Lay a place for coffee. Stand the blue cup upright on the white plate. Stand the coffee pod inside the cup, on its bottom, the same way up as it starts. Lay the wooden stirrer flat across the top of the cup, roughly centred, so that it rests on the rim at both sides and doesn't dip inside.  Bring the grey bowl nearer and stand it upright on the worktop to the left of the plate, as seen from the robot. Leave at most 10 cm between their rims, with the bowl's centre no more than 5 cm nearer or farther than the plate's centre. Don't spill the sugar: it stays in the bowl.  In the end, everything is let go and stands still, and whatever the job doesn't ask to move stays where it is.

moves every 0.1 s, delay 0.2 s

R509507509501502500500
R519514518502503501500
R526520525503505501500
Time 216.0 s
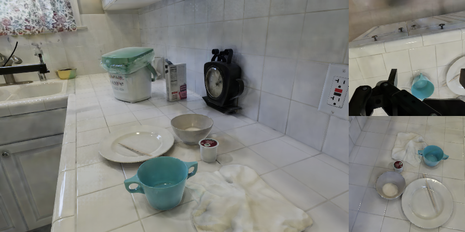C522 R436495312506600505475497597087e315419289

R531524531504506502500
R534526533504507502500
R536525533504507502500
R538523533504508502460
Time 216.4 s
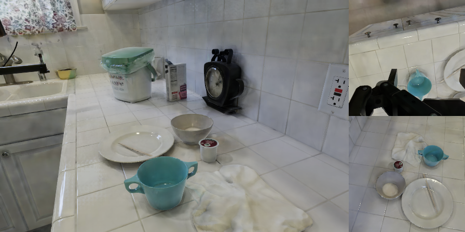C522 R442501319506599509478493597087e323415291

R539522533504508502460
R539521533504508502460
R539522533503508502461
R539522533503508502471
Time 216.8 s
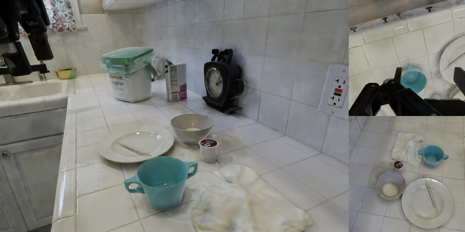C522 R451509328505599513484488598065e336410294

R539523533504507502480
R540523533504507502490
R540523533504508502500
R541523533503508502500
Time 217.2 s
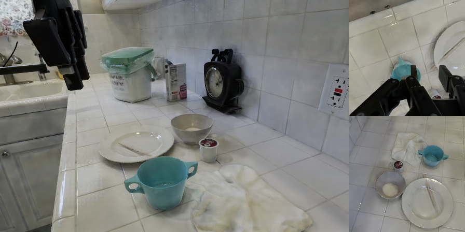C522 R461516337504599517490484598035e350408300

R541524533503508502500
R541524534504508502500
R541525534504508501500
R541525534504507501500
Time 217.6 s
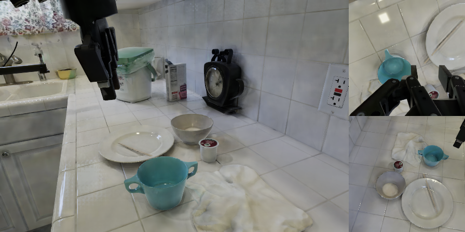C522 R470523346504598520497480598036e363408306

R540525534504507501500
R540524535504507501500
R541524535504507501500
R541524535504507501500
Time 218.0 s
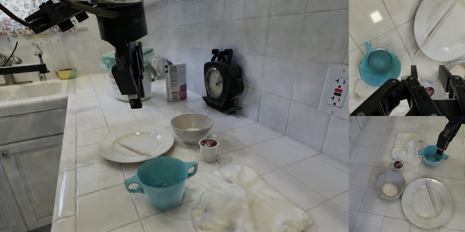C522 R479530355504597524503476597036e375410314

R542525534504507501500
R541526534504507501500
R541527534504507501500
R539526533504507501500
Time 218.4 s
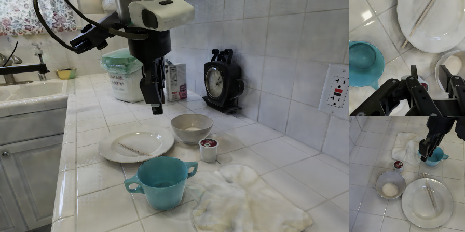C522 R488537364504596527509472596036e386415321

R531519526503506501500
R526518522502505500500
R522516518502504500500
R519515517502504500500
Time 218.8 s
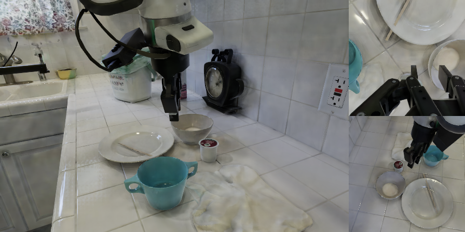C522 R496544372504595529513470595036e395421327

R517513515502504500500
R515511513502503500500
R513509510502503500500
R511508509502503500500
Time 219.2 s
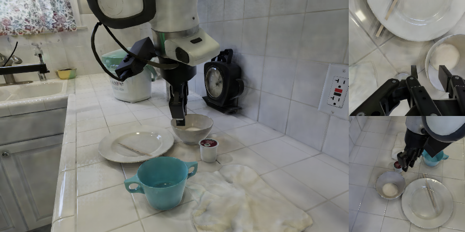C522 R499548375504595530514470594036e399424329

R509508508502503499500
R508508507
R507509507
R507506506
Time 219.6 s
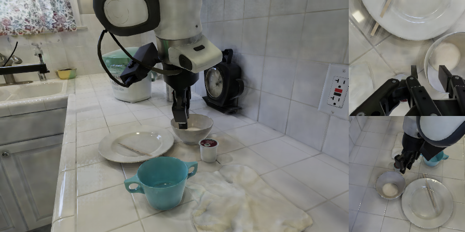C522 R500551377505595530515469594036e401426331

R507503505
R507501504
R507499503
R507499503
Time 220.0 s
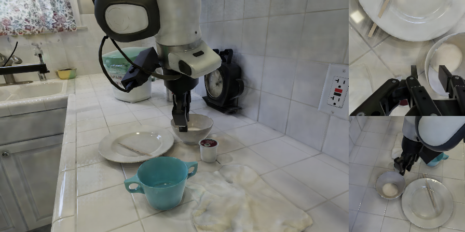C522 R500553377505595530516469594036e402427331

R507499503
R507499503
R506499503
R506499503
R505500503
R505500502
R504500502
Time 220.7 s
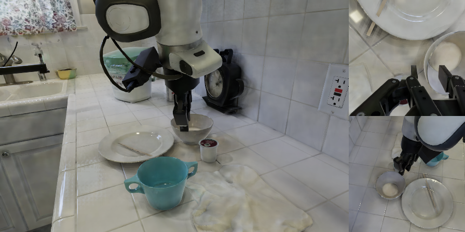C522 R501553378505595531516469594036e402427331

R504500502
R504500502
R504499502
R504499502
R503500502
R502500502
R502500502
R502500501
R502500501
R502500501
R502500501
R502500501
R502500501
hold
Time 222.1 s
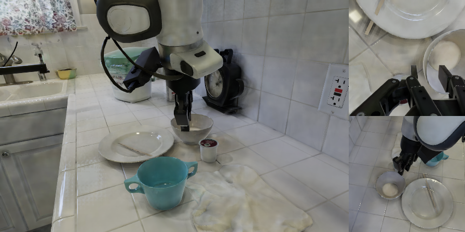C522 R501553378506595531517468593036e403427331

hold
hold
hold
hold
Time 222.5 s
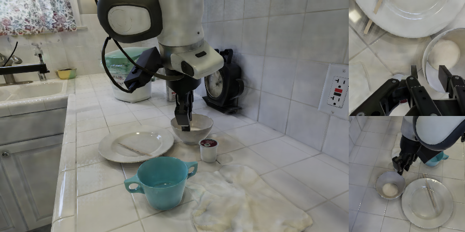C522 R502553378506595532517468593036e403428331

R502507503500499500494
R503515506500499500494
R505521508499499500495
R506524509
R506521508
R506516507
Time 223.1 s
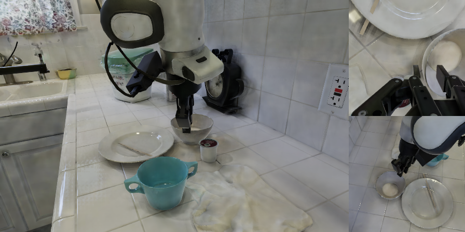C522 R502557380505595531517468593030e405430332

R505511505
R504507504
R503503502
R502501501
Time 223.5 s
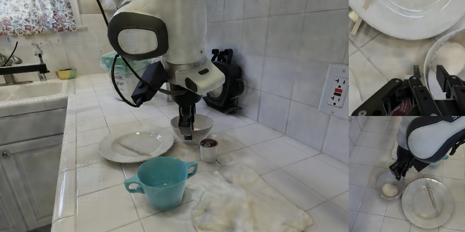C522 R503562382505595531517469593030e408433334

R501500501500500500488
R500499500500500500488
R500499500500500500473
R500500500500500500482
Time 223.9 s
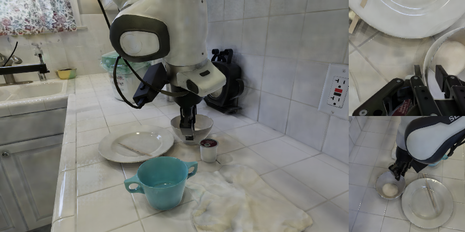C522 R504562382505595531517469593017e408434334

R500500500500499500483
R499500500500499500493
R499492499500499500495
R498484499500499500495
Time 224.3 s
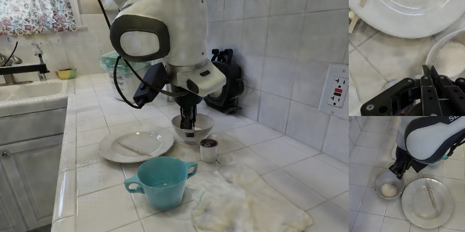C522 R504562382505595531517468593004e408434334

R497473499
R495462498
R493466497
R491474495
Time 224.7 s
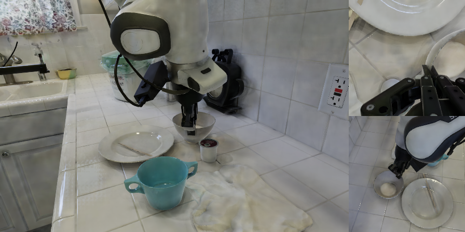C522 R505559383507595532516467593003e407433334

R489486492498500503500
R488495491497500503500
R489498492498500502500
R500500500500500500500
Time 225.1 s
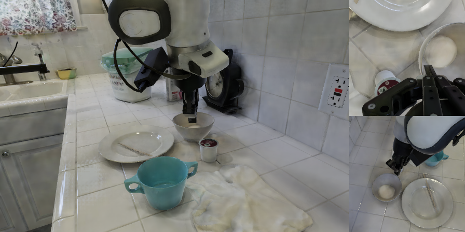C522 R505553383507594533516466593000e405430333

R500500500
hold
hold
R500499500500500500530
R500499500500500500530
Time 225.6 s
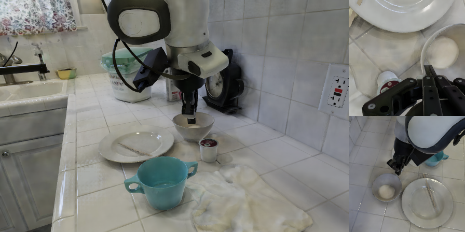C522 R505553383506594533516467593000e405430333

R500507503500500500527
R500512505499500500518
R500517506499500501509
R500518507
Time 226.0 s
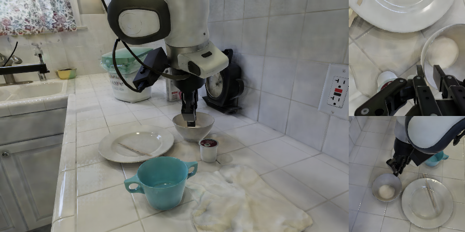C522 R505553383506594533516467593025e405430333

R502517508
R503515509
R504512508
R504511508
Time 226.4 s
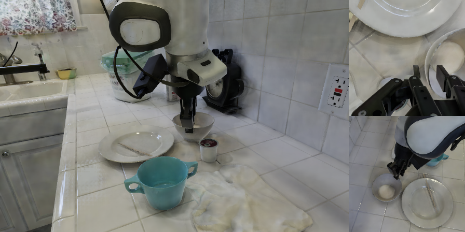C522 R504558383505595532516468593030e407432334

R504511508
R504510508500501499500
R504508507
R504505507
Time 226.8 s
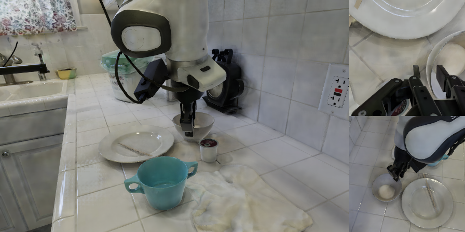C522 R504561384505595532516468593030e408433334

R504503506
R504502506
R503502506
R503502505
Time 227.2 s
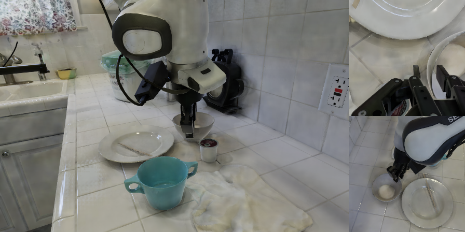C522 R504562385505595531516468593030e408434335

R503503505
R503503505
R503503505
R503503505
R503503505
R502502505
R502502504
R501501502
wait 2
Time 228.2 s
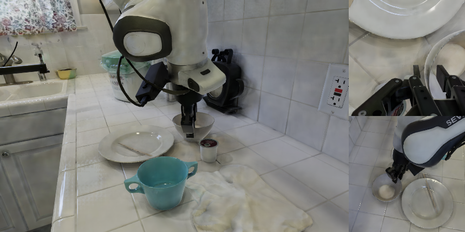C522 R504562386505595532516468593030e409435336

hold
R501499500500501500486
R500499500499500500486
R500499499499500500473
R500499499499500500483
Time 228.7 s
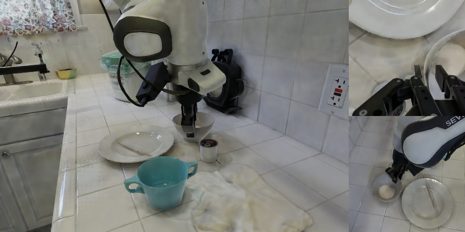C522 R505562386506595532516468593017e409435336

R500499498499500500484
R500499498499500500493
R500491498
R500483498
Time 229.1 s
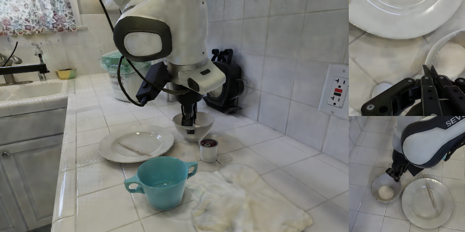C522 R505562386506595532516468593003e409435336

R500472498
R498463497
R496467496
R493475495
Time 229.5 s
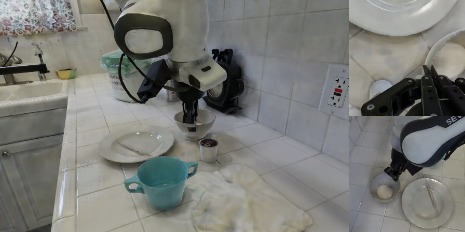C522 R506559387507595532517467593003e408434336

R492485494
R491492493499499503497
R491495492498499503497
R491495493498499502497
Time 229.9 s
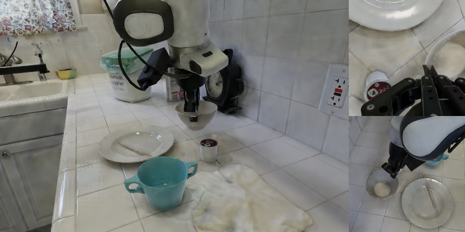C522 R507554388508594533517467593003e406432335

R492494493
R492494493
R492494493
R492494493
R492494493
R492494494
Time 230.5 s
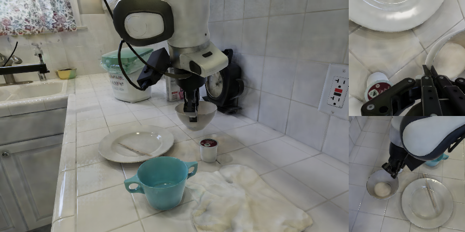C522 R507554387507594532517467593003e406432335

R493495496
R495496498
R497498499
hold
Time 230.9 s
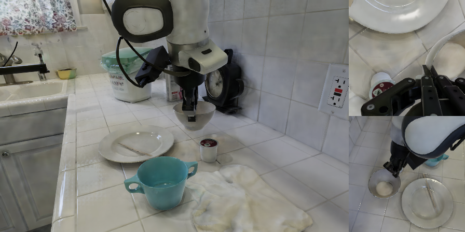C522 R505552386506595531517468593003e405431334

hold
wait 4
R489501509
R479501519
R468500527
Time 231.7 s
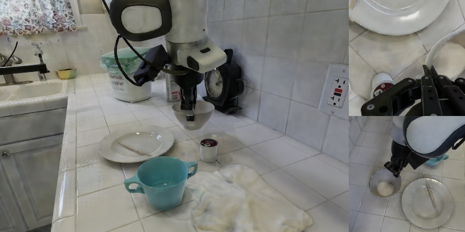C522 R504552386505595531517469594003e404430335

R464499532
R462498533
R474498522
R474498520
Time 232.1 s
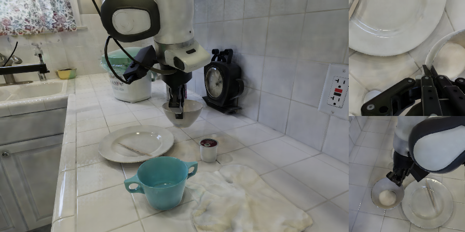C522 R494553395504595530516469594003e401428336

R472498520
R467498523
R461498525
R458498525
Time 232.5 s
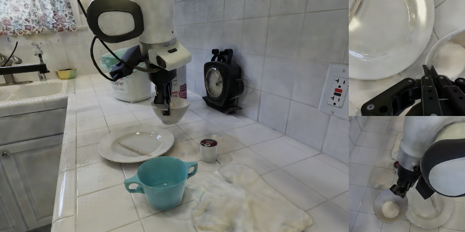C522 R485553401504595530517470594003e396426338

R456497522
R470497514
R470496511
R468496510
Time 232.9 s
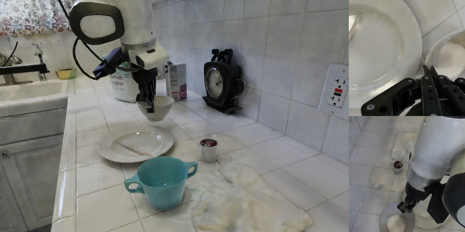C522 R472553409503595530516470594003e391423339

R462497512
R470497510
R467497511
R466497512
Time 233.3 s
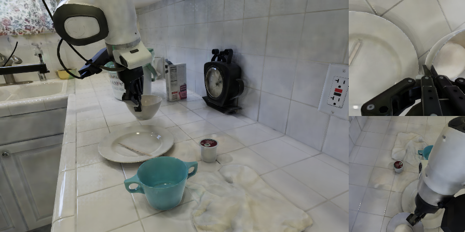C522 R462553412503595530516470594003e386420338

R461497513
R471496510
R471500510
R474502509
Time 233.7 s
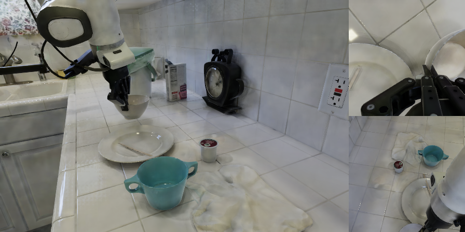C522 R451553415503595530517470594003e382418338

R475505509
R479505509
R486507508
R493509506
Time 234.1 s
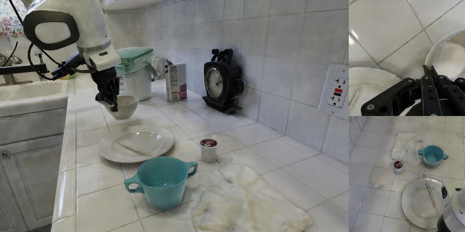C522 R442555417504596529516470594003e380417338

R497510505502501498497
R500511505502501498497
R502511505
R504512505
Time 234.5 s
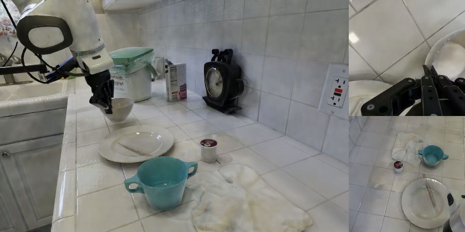C522 R439557418504596529516470594003e379418339

R505513505
R506513505
R507512505
R507509505
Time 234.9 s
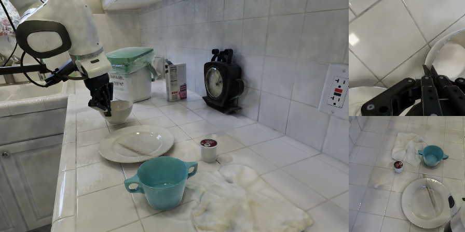C522 R438560418504596529517471594003e380418340

R508506505503499498497
R508504506503499498497
R508503506503499498497
R508503506
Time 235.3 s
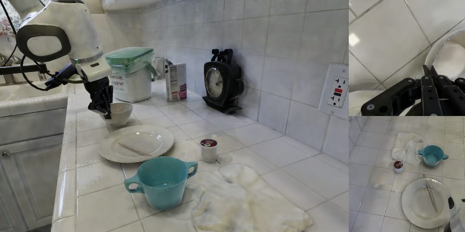C522 R438561418504595529517470594003e381419341

R508503506
R508503506
R508503506
R507503505
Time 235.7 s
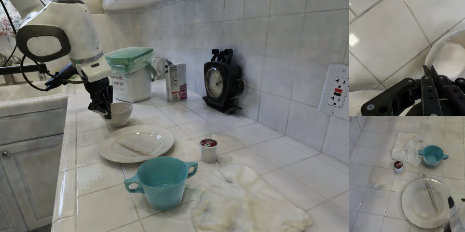C522 R438561418504595530517470594003e381419341

R505503505
R503502504
R502500503
R501500502
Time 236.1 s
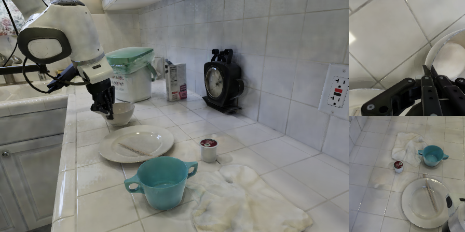C522 R440562419505595531516468593003e382420342

hold
hold
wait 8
R500500500500500500528
R500500500499500500528
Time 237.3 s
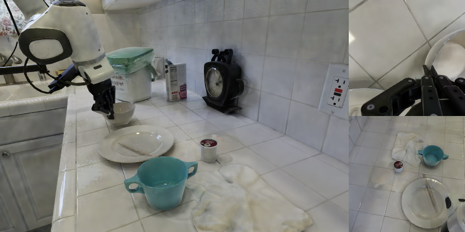C522 R440562419506595532516468593003e383420342

R500500500499500500527
R499500499499500501518
R498496496499500501508
R496491494
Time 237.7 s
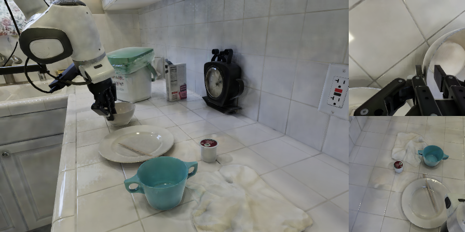C522 R440562420506595532516467593032e383420342

R495485490
R494478487
R498468478
R502460469496500501500
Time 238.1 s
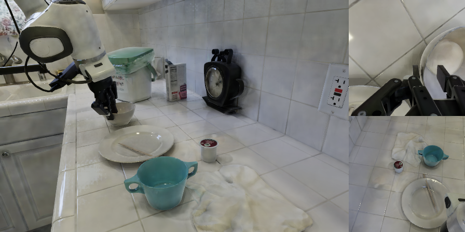C522 R441559420507594533515466593031e382419340

R512466463494500501500
R520475460493500502500
R525486460493500502500
R516495469494500502500
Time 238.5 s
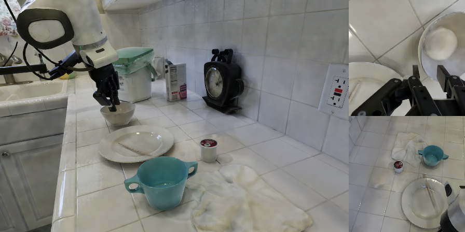C522 R447550414508595531513468594031e379416335

R520499472494500502500
R524501474493499502500
R532501472492498502500
R526502477493499502500
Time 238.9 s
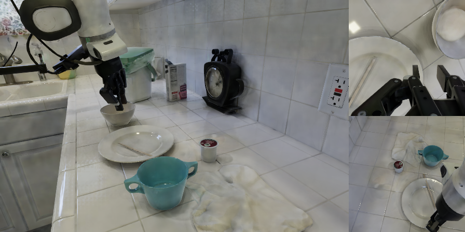C522 R455548406508596527513472595031e380415332

R528504476493498502540
R530506475493498501540
R535506473492497501540
R527506477493498501532
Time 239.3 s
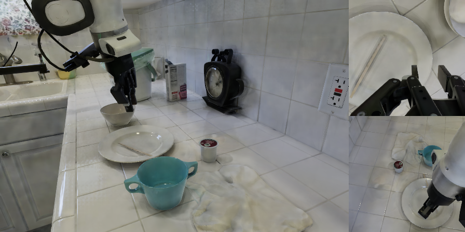C522 R464548400509597523512476596043e382416332

R529506476493498502524
R531506475492497502515
R536505472491497501505
R529505477493498501500
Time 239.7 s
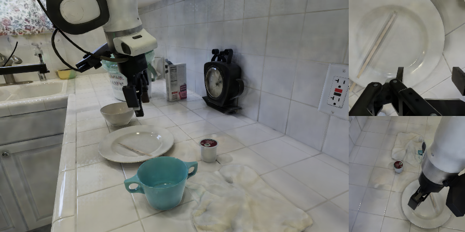C522 R474548395509598520511480597076e386418333

R530505476493498501500
R531505475492497501500
R537505472491497501500
R528504477492498501500
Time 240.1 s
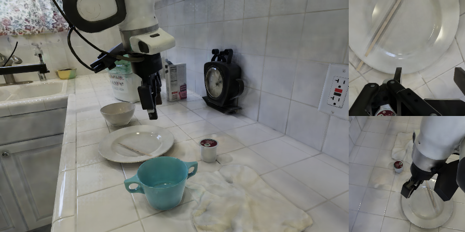C522 R484549389510598516509483598075e391420334

R530505475492498502500
R532505474492498502500
R538504471491497501500
R530504476492498501500
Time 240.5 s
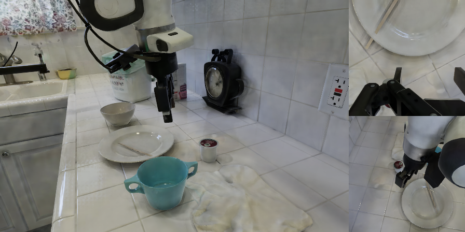C522 R493549383510599512507488599075e395423335

R531507475492498501500
R532509475492498501500
R534510473491498501500
R528509477492498501500
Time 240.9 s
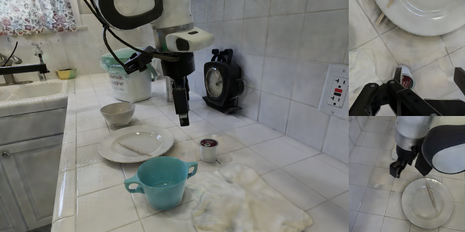C522 R503550377511599508506492599075e400427336

R523514481493498501500
R517517485493498502500
R513518487494499502500
R511517487494499502500
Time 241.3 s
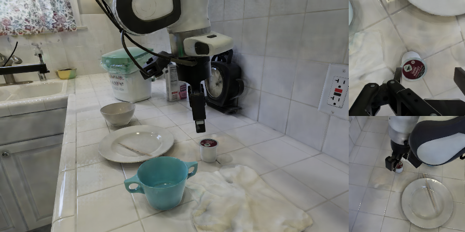C522 R511554373512599505504495600075e405432337

R509513488494499501500
R507511490495499501500
R504509491496499501500
R503509492496499501500
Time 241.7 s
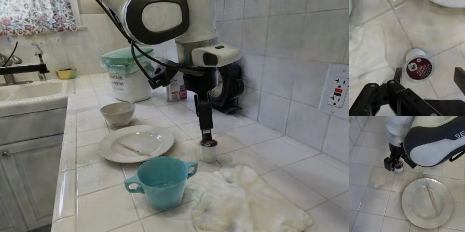C522 R513558372511599503504497600075e408435338

R502509493496500501500
R502510494496500501500
R502508494497500500500
R502505494497500500500
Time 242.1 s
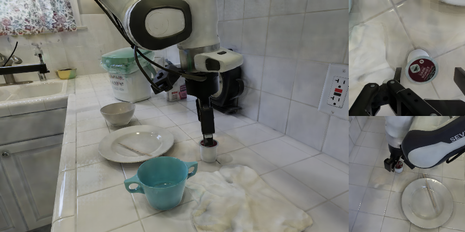C522 R514561371510599502503498600075e409437339

R502502494
R502500495
R502500495
R502500495
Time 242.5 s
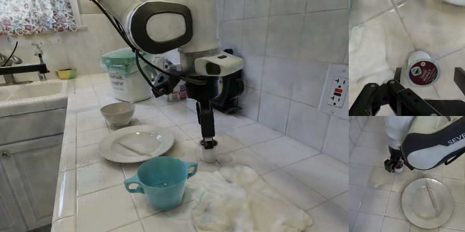C522 R514562371510599502503498600075e410438339

R501501495
R501501495
R501500495
R501500495
R501500495
R501500495
R501500495
R500500497
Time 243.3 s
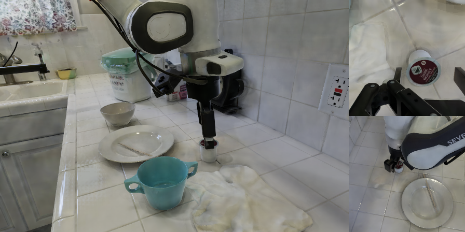C522 R514562371510599501503499600075e410438339

hold
hold
hold
hold
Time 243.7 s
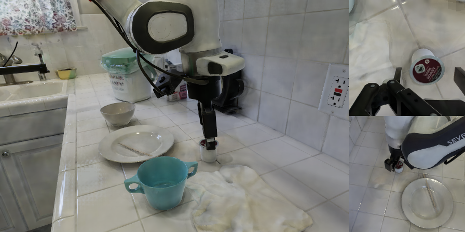C522 R515562370511599500502500600075e410438339

hold
hold
hold
hold
hold
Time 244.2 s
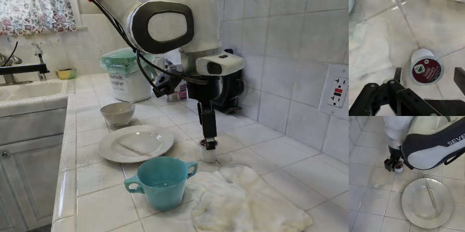C522 R514562370511599500503500600075e410438339

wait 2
R500504499
R501507499
R501509500
R502510500
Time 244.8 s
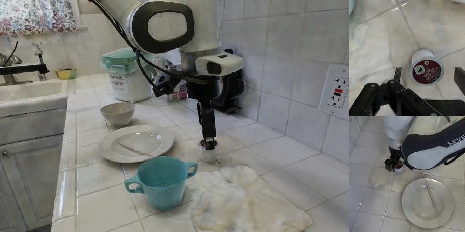C522 R514563370510599499504500600075e410438339

R502507501500500499494
R503504501501500499494
R503501501501500499484
R503500501501500499488
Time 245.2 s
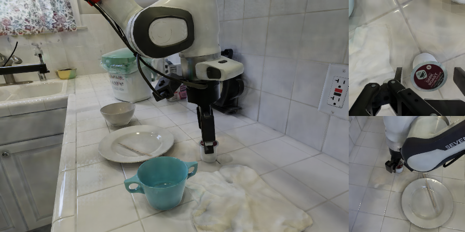C522 R514565369509600498504501600069e411439340

R503500501501500499460
R502500501501500499460
R502500501501500499460
R502500501501500499460
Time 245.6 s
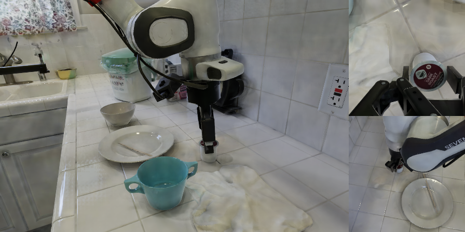C522 R514565369510600499503501600050e411440340

R502488501501500499460
R501475501501500499460
R500461500
R496451498
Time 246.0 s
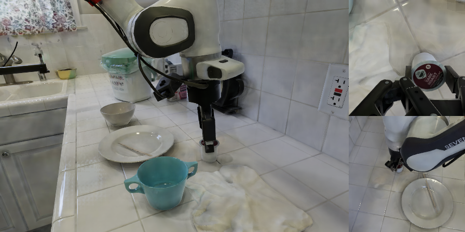C522 R515564370510599499503501600050e410439340

R488447491
R482449485
R472461476
R464473468
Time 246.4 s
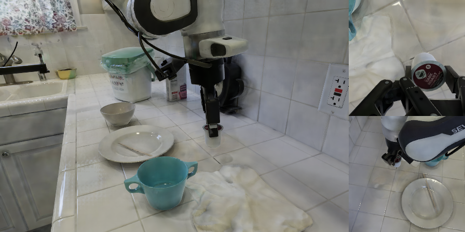C522 R516550369511599499504501600050e407434337

R457485463
R454492461
R454495461
R455495462502497499490
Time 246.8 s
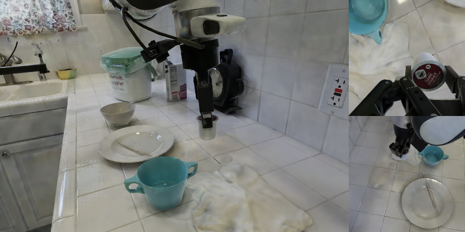C522 R509545359510600497506502600050e401426332

R457495463502496499490
R459495466502496499490
R466495473503496498490
R471496478503496498490
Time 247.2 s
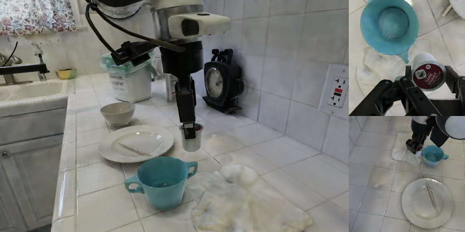C522 R500545348509600497506503600050e395421327

R474496481503496498490
R477497483502497498490
R480497485502497498490
R483497488502497498490
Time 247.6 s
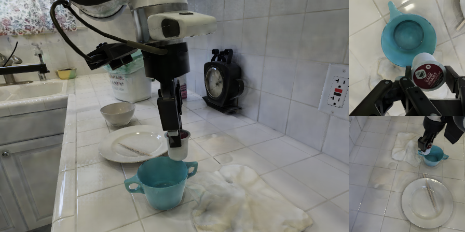C522 R494545341509600498506502600050e391417323

R485499490502496498490
R487501492502496498490
R488502492502496498490
R489503493502497498490
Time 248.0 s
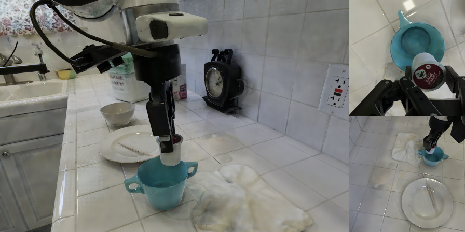C522 R491545339508600498506502600050e389416321

R491502494502497498490
R492500496502497498490
R493498497502497498490
R494497498502497498490
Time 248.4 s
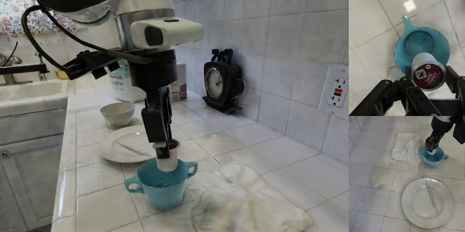C522 R490547337508600498506502600050e389416321

R495497498502496498490
R495496498502496498490
R495496498502497498490
R495496498502497498490
R495496499502497498490
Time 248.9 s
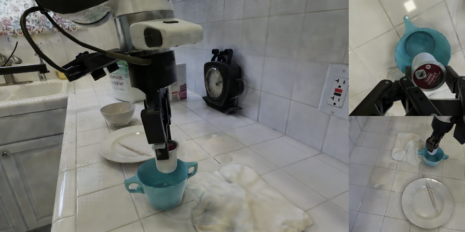C522 R490547337508600498506502600050e388416321

R495496499502497498490
R495496499502497498490
R495496499502497498490
R495496499502497498490
R494497499502498498490
R495498499
R496499501
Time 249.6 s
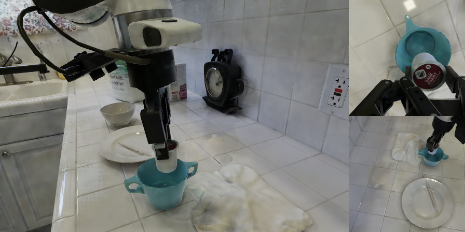C522 R489547336510600498504501600050e388415320

R498500502
R499500502
R499501503
R500501503
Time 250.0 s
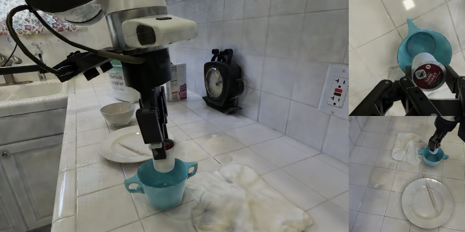C522 R488546336510599499504501600050e387415319

R500501503
R500501503
R500501503
R500501503
R500501502
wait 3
R499514501
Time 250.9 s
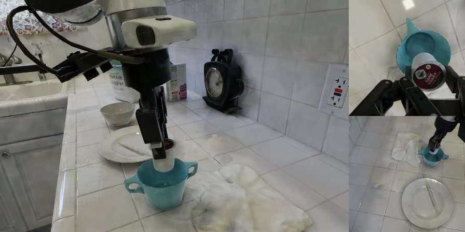C522 R488546336511599499503500600050e387415319

R498524501
R498532501
R500528500
R503527500
R504524500
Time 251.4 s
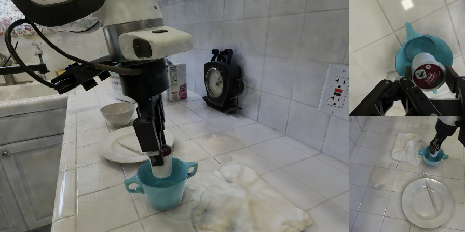C522 R487552337511599500503500600050e389416320

R504521500
R504520500
R504517501
R504515501
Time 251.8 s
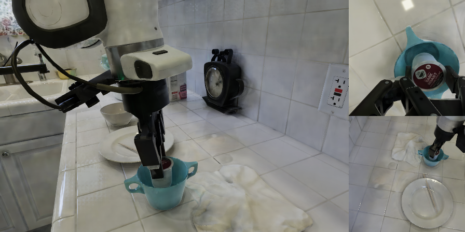C522 R487557336511599500503500600050e392418322

R504514501
R504514501
R505514500
R505512500
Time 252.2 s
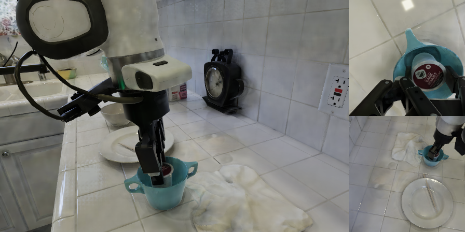C522 R486560337511599500503500600050e394419323

R505509500
R505507501
R505505501
R505504501
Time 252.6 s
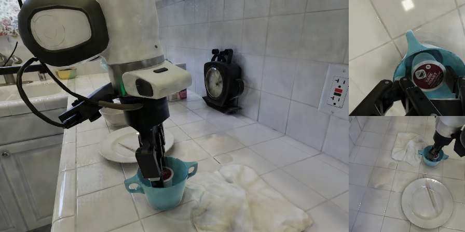C522 R486562336511599500504500600050e395420324

R505503501
R505503501
R505503501
R505503501
R503502500
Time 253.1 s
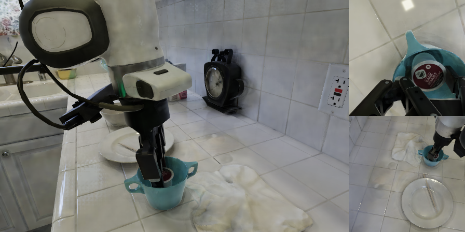C522 R487563336511599500504500600050e395420324

R502501500
hold
hold
hold
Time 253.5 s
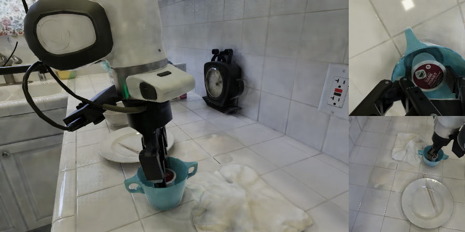C522 R488563337511599500504500600050e396421325

hold
R500500500500500500514
R499500500500500501507
R499497500500500501507
R498494500
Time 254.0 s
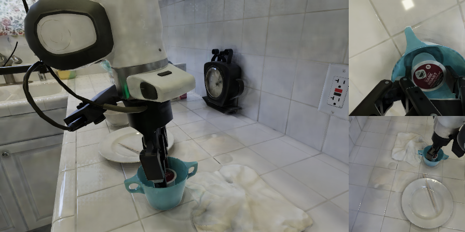C522 R488563337511599500504500600055e396421325

R496489499
R495485499
R494478499
R493471498
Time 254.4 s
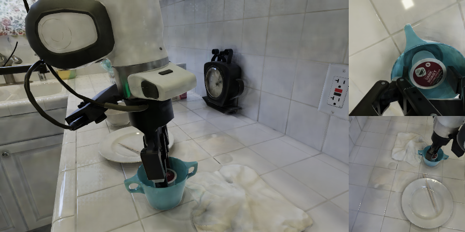C522 R488562337511599500504500600057e396420324

R489464505499502501500
R485460511499505501500
R478469524499511502500
R471479534499517502500
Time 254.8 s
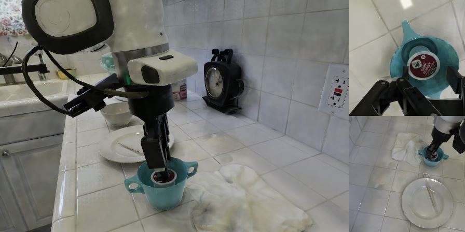C522 R489555339512599501504499600057e392418323

R470490533499517503500
R468497533498519503500
R469500532498521503500
R472500528498520502500
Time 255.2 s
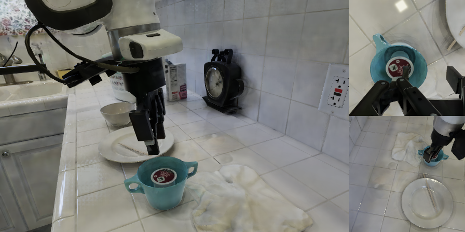C522 R484551351510599501518498598057e387416324

R472500530498520502474
R471500531498521502474
R473500528498519502477
R473505530498520502487
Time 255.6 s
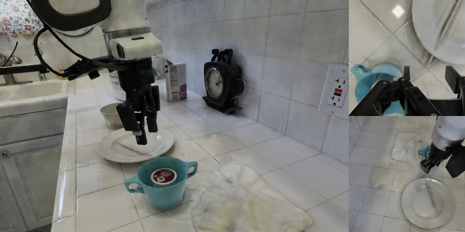C522 R477552362509600499536498593044e386416327

R474510531498521502500
R476513527497520502500
R481522521497517502500
R487527514497515502500
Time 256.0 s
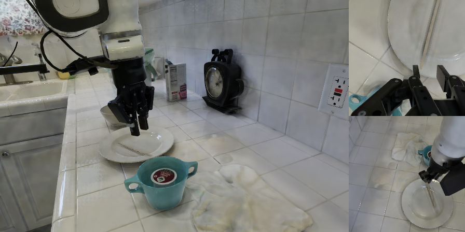C522 R471554372507600499553497585031e385416330

R492528509498513501500
R497524507499510500500
R499521505499507500500
R499518504499505499500
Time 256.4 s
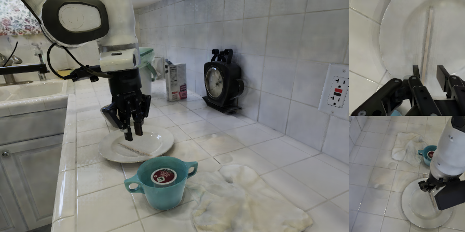C522 R467561376505600496562500578031e387419334

R499515504499504499500
R499513503499503499500
R499510503499503500500
R499509503
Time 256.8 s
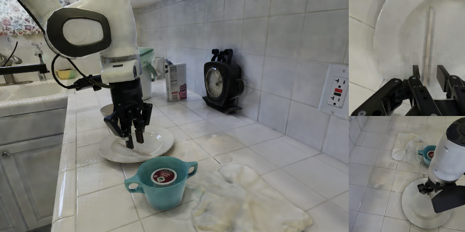C522 R467566376505600496563500577031e389421337

R499509503
R499510503
R499508502
R499506502
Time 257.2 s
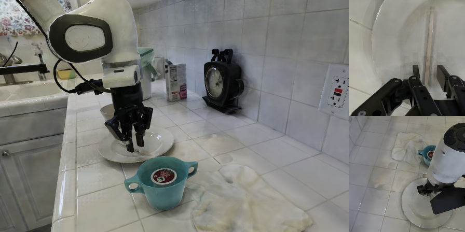C522 R467568376504600495564501577031e390422339

R500503502
R500501502
hold
hold
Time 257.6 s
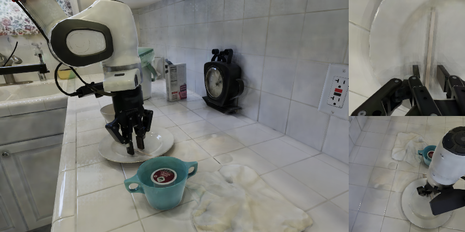C522 R467570376504600495564501577031e391423340

R498501501
R498501501
hold
hold
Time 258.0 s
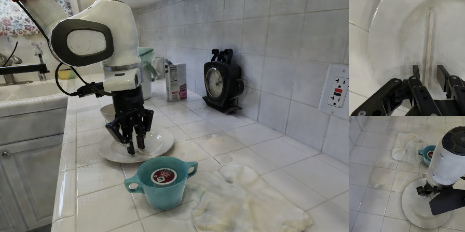C522 R467570377504600495565501576031e391423340

hold
R499500500500501499486
R499501500500500499486
R498500499500500499480
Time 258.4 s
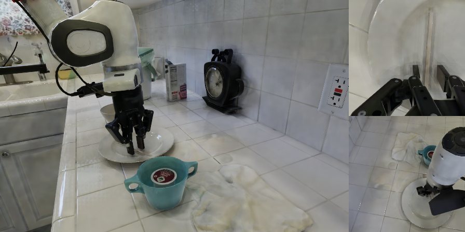C522 R467570377505600495565501576028e391423340

R498500499500500500489
R498500498500500500483
R498500498500500500491
R498500498500500500492
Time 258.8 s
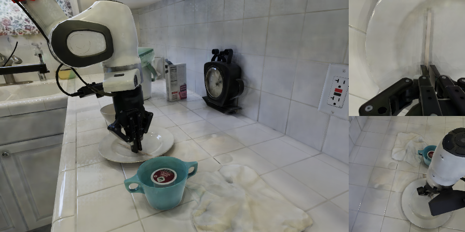C522 R467570377505600495565500576007e391423340

R497500498
R498493497
R499486497
R501473495
R502461494
R503451491
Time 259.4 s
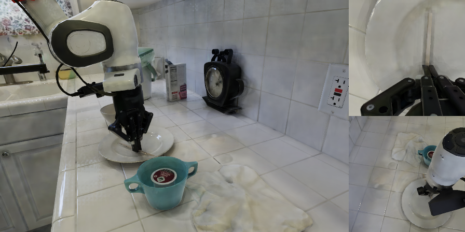C522 R468569378506600496565499576004e390422339

R502446489
R500458489
R497473491
R495486492
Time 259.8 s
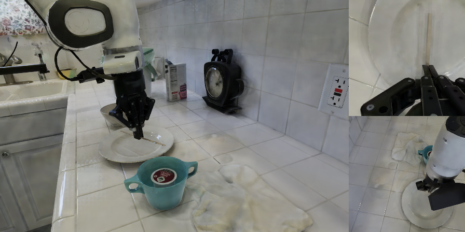C522 R470557377506600497566498575004e387419335

R495495492497499501496
R495497492497499501496
R495497492497499501496
R495497491497500501496
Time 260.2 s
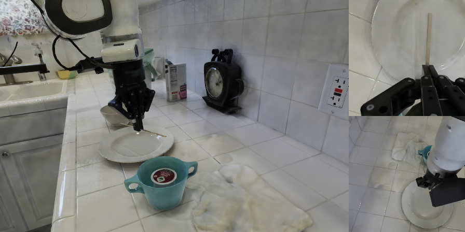C522 R470554377506600498566498575004e385417333

R495497491497500501496
R495496491497500501496
R496496492497499501496
R496496492497499501496
R496496492497499501496
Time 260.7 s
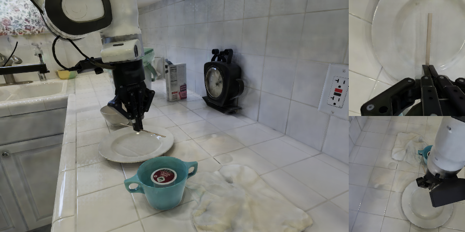C522 R470554377506600497566498575004e385417333

R496496492
R496496492
R496496492
R497496493
R497496496
R498496498
R498497498
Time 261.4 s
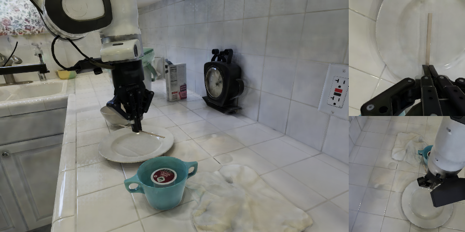C522 R469554375505600495565500576004e385417332

R498497499
R498498499
R498498499
R498498499
R498498498
R498498498
R504494485501498501496
R510491473501496502496
R511490471502495502496
R514490464503493502496
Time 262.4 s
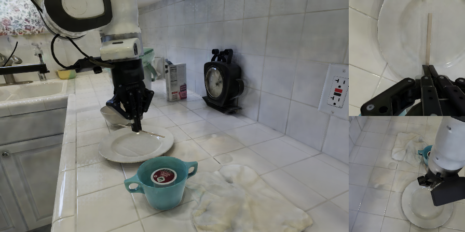C522 R470553373505600494565501576004e385417331

R515491462503492503496
R515493460504491503496
R516495459504491503496
R517497458504490503496
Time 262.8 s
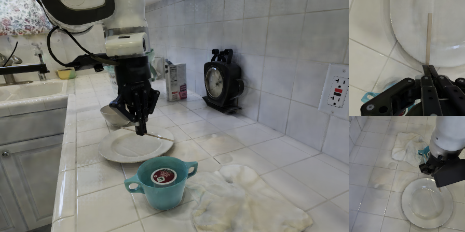C522 R476551361504600495561502579004e385416328

R517498459504490503496
R517500462504491503496
R517502468503493502496
R516503474503494502496
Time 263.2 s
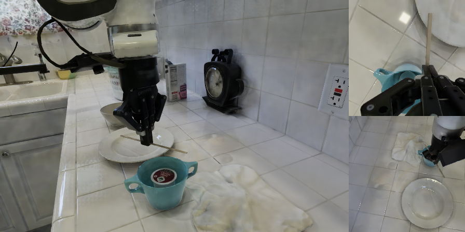C522 R480550348502600497555502584004e387416324

R514504482503495502496
R513509487502496501496
R512512491502497501496
R512515493
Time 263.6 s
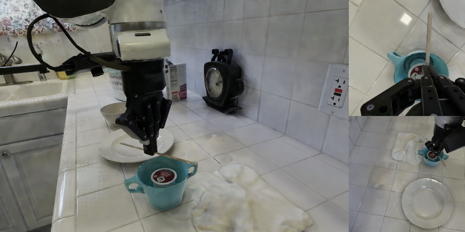C522 R483550340501600498552501586004e388416322

R512515494
R512513496
R512512498
R511513500
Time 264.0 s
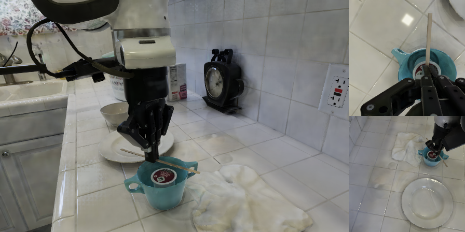C522 R483553338499600498551502586004e390417323

R511514501
R511513501502498498496
R511511501502498498496
R511508501502498498496
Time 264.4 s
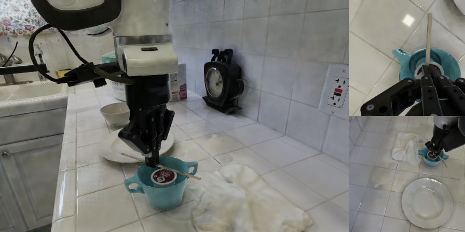C522 R483555337498600498551503586004e391418323

R511506502502498498496
R511505502502498498496
R511505502502499498496
R510506502502499498496
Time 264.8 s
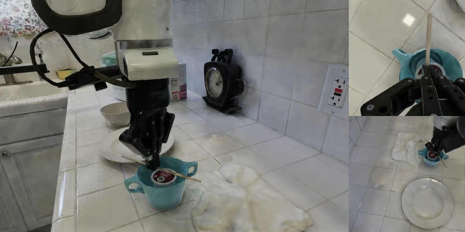C522 R483555337499600498551503586004e392418324

R510506502502499498496
R510506502502499498496
R510506502502499498496
R510506502502499499496
R508505502
R507504501
R505502502
R504501502
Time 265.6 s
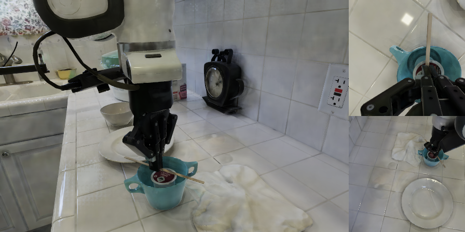C522 R485557337499600499551502586004e393419324

R503501502
R503501502
R502501502
R502501501
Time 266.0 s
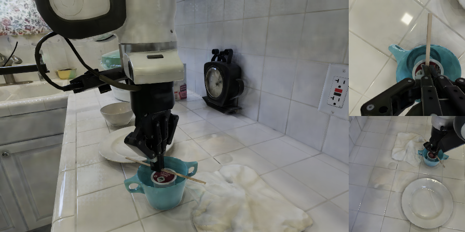C522 R485557337499600499551501586004e394419324

R502501501
R502501501
R502501502
R502501502
R502501502
R502501501
R502501501
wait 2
R501500501501499499521
R501500500501499499521
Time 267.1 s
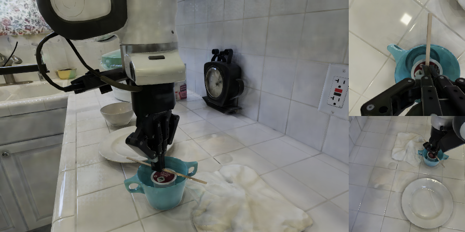C522 R486557338499600499550501586004e394419324

R500500500500499500519
R499500500500500500510
R499492499501500499500
R498484497502500499500
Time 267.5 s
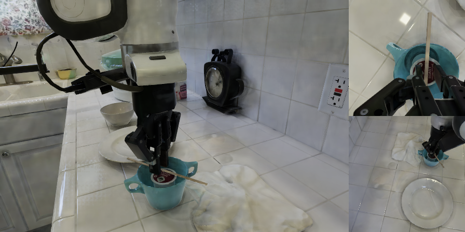C522 R486557338500600500550500587025e394419324

R494481487507500496500
R489480478512500493500
R483487470515500491500
R477494466516500491500
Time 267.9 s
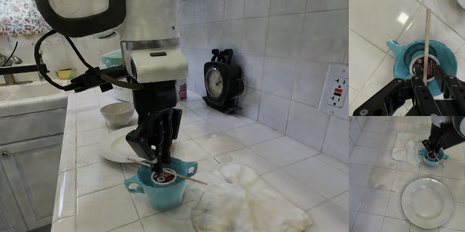C522 R488554336503600505550495587025e393418322

R478505475512499493500
R483513486508499495500
R488516498504499497500
R493516505
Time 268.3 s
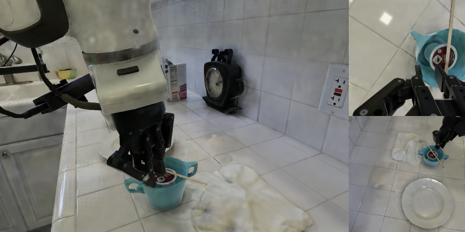C522 R484555326510598519549479584025e390416317

R496514506
R498513504
R498508501
R499504499
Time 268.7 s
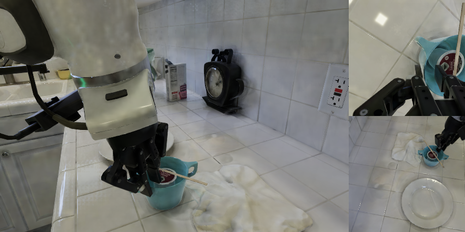C522 R483560328511597521549477584025e392417317

R500501498499500499495
R500499499500500499495
R500499499500500499489
R499499500500500500493
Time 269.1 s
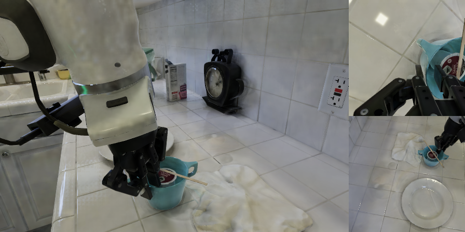C522 R483561328511597520549477584020e393417317

R499499500500500500482
R499499500500500500488
R499499500500500500490
hold
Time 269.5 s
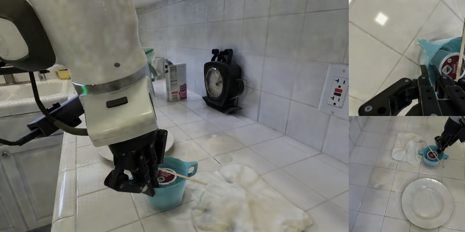C522 R483561328511597520549477584004e393417317

R499491500
R498484500
R497471499
R496460499
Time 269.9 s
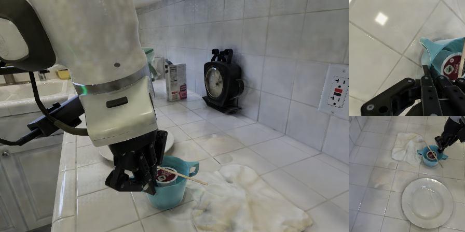C522 R483560328511597520548477584004e392417317

R494464499
R492472500
R490484500
R488492500
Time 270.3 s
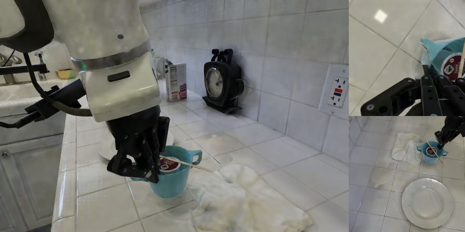C522 R485552327513597521547476585004e389415315

R488496499
R489496499
R490495500
R491494500
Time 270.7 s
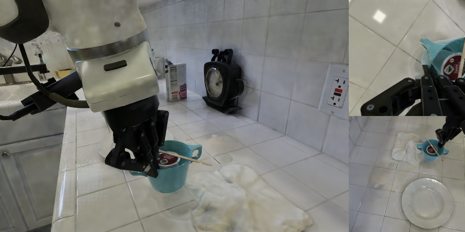C522 R485552327513597521547476585004e387414315

R491494500
R491494500
R491494500
R491494500
R492494500
R493495501
R496497501
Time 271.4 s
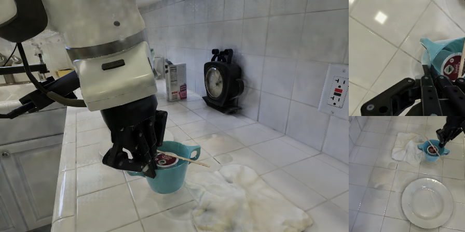C522 R484551327512597520548477585004e387414314

R498499500
hold
hold
hold
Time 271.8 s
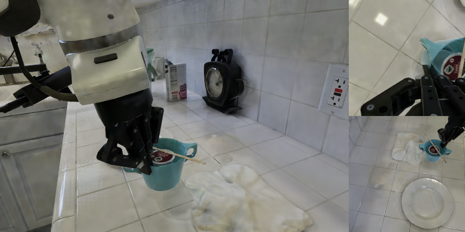C522 R482550327511597521549476584004e385413314

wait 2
R495501514
R489501527
R484501540
R482500546
R482499547
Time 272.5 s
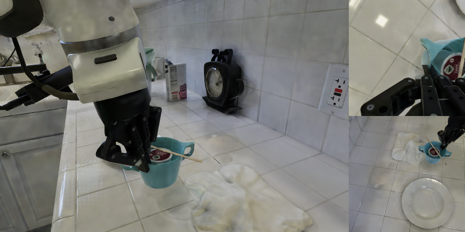C522 R479551333510597521549477584004e384413315

R488498533
R488498531499501497496
R487498532499501497496
R485499539499501497496
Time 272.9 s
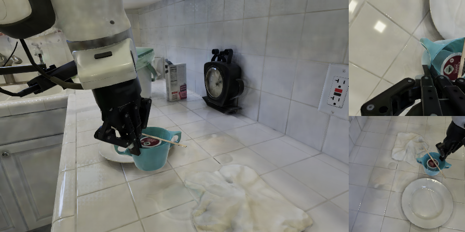C522 R474551345509597521548478585004e381412317

R488499532
R488499534
R488499534
R486499539
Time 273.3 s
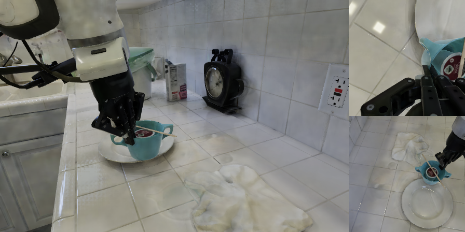C522 R470551355509598520548478585004e380412318

R490499531
R489502532
R490504530
R491505529
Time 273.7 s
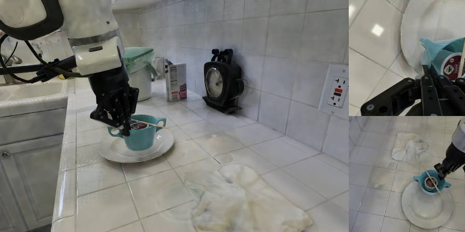C522 R465551366509598519548478585004e378412320

R493506526
R496511520
R499515514
R501518510
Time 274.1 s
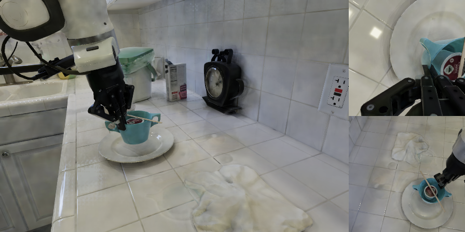C522 R461551373510598520548478585004e378412322

R502518509
R503515509
R504514508
R505514507
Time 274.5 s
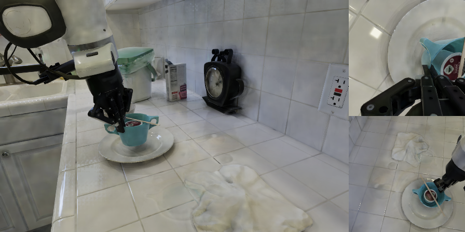C522 R460554375510598519548479585004e379413324

R505514507
R506514506
R506511506
R507508505
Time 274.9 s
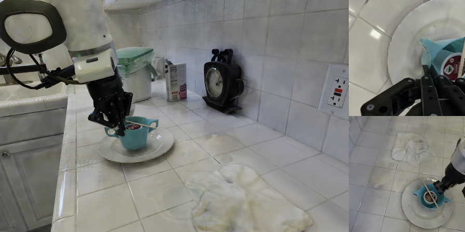C522 R459557375510598519549479584004e380413325

R507506505
R507505505
R507505505
R507505505
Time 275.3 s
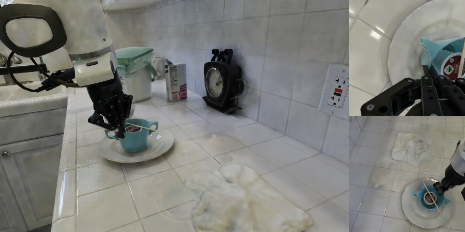C522 R459558375510598518550479584004e381414326

R507505505
R507505504
R506504502
R505502501
R503501500
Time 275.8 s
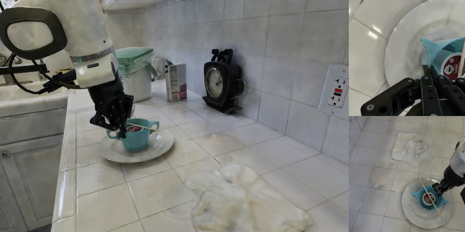C522 R460559377512597519549477584004e382414327

hold
hold
hold
R501501499501500500518
R501500499501500500518
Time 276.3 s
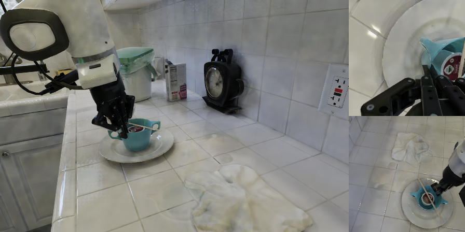C522 R461559377512597520549477584004e383415327

R501500499500500500517
R500500499500500500508
R498496498
R497492497
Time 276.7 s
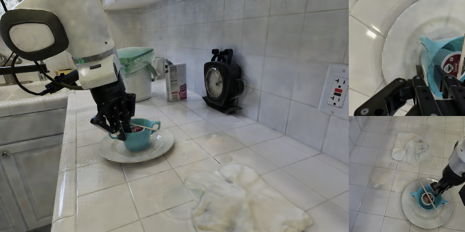C522 R461559377512597520549476584022e383415327

R495484495
R493476493
R492463491
R489453489
R487443488
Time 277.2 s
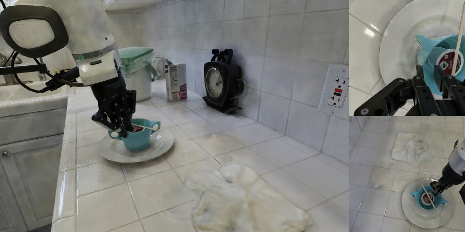C522 R462555377513597521547475585022e380413325

R485436488499501503500
R484441488499502503540
R485448487499502502540
R487467488498502502540
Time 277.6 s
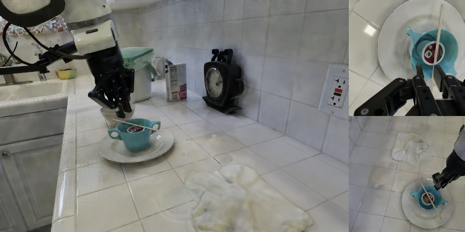C522 R462539377513597522546475585024e372410318

R488483488498502502540
R489495489498502503540
R490501489497502503535
R491502490497502503527
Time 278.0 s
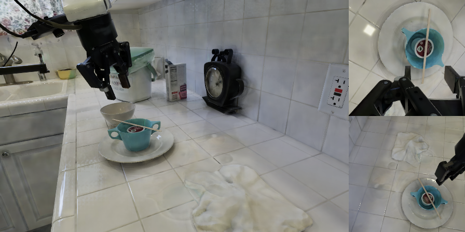C522 R461530377513596523546474585061e365408312

R491502490498502502518
R492502490498502502508
R492501491498502502500
R492501491498502502500
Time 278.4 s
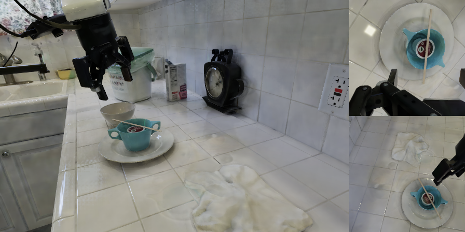C522 R461530376513597522546474585087e365408312

R493501491498502502500
R493501491498502502500
R493501491498502502500
R493501491498502502500
R493501491498502502500
R493500492498502502500
R494499495
R495497498
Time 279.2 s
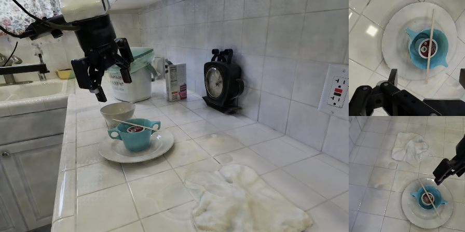C522 R460531375512597521548476585087e365408312

R496498500
R496498501
R496499501
R497499501
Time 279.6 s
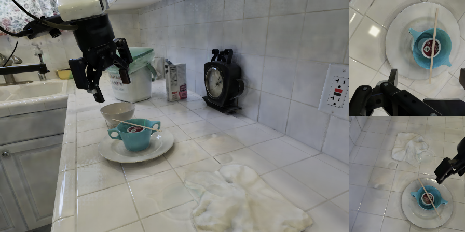C522 R460531374512597520549477584087e364408311

R497498501
R497498501
R497498501
R497498501
R497498501
R497499501
R498499501
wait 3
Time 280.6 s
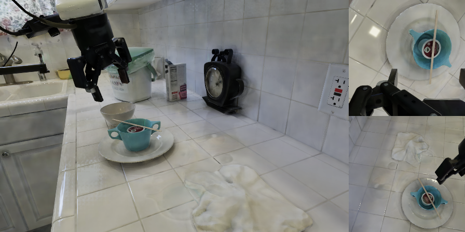C522 R459530374512597520549477584087e364408311

hold
hold
hold
hold
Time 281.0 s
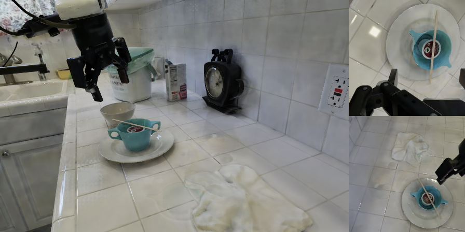C522 R459530374511597520548477584087e364408311

done
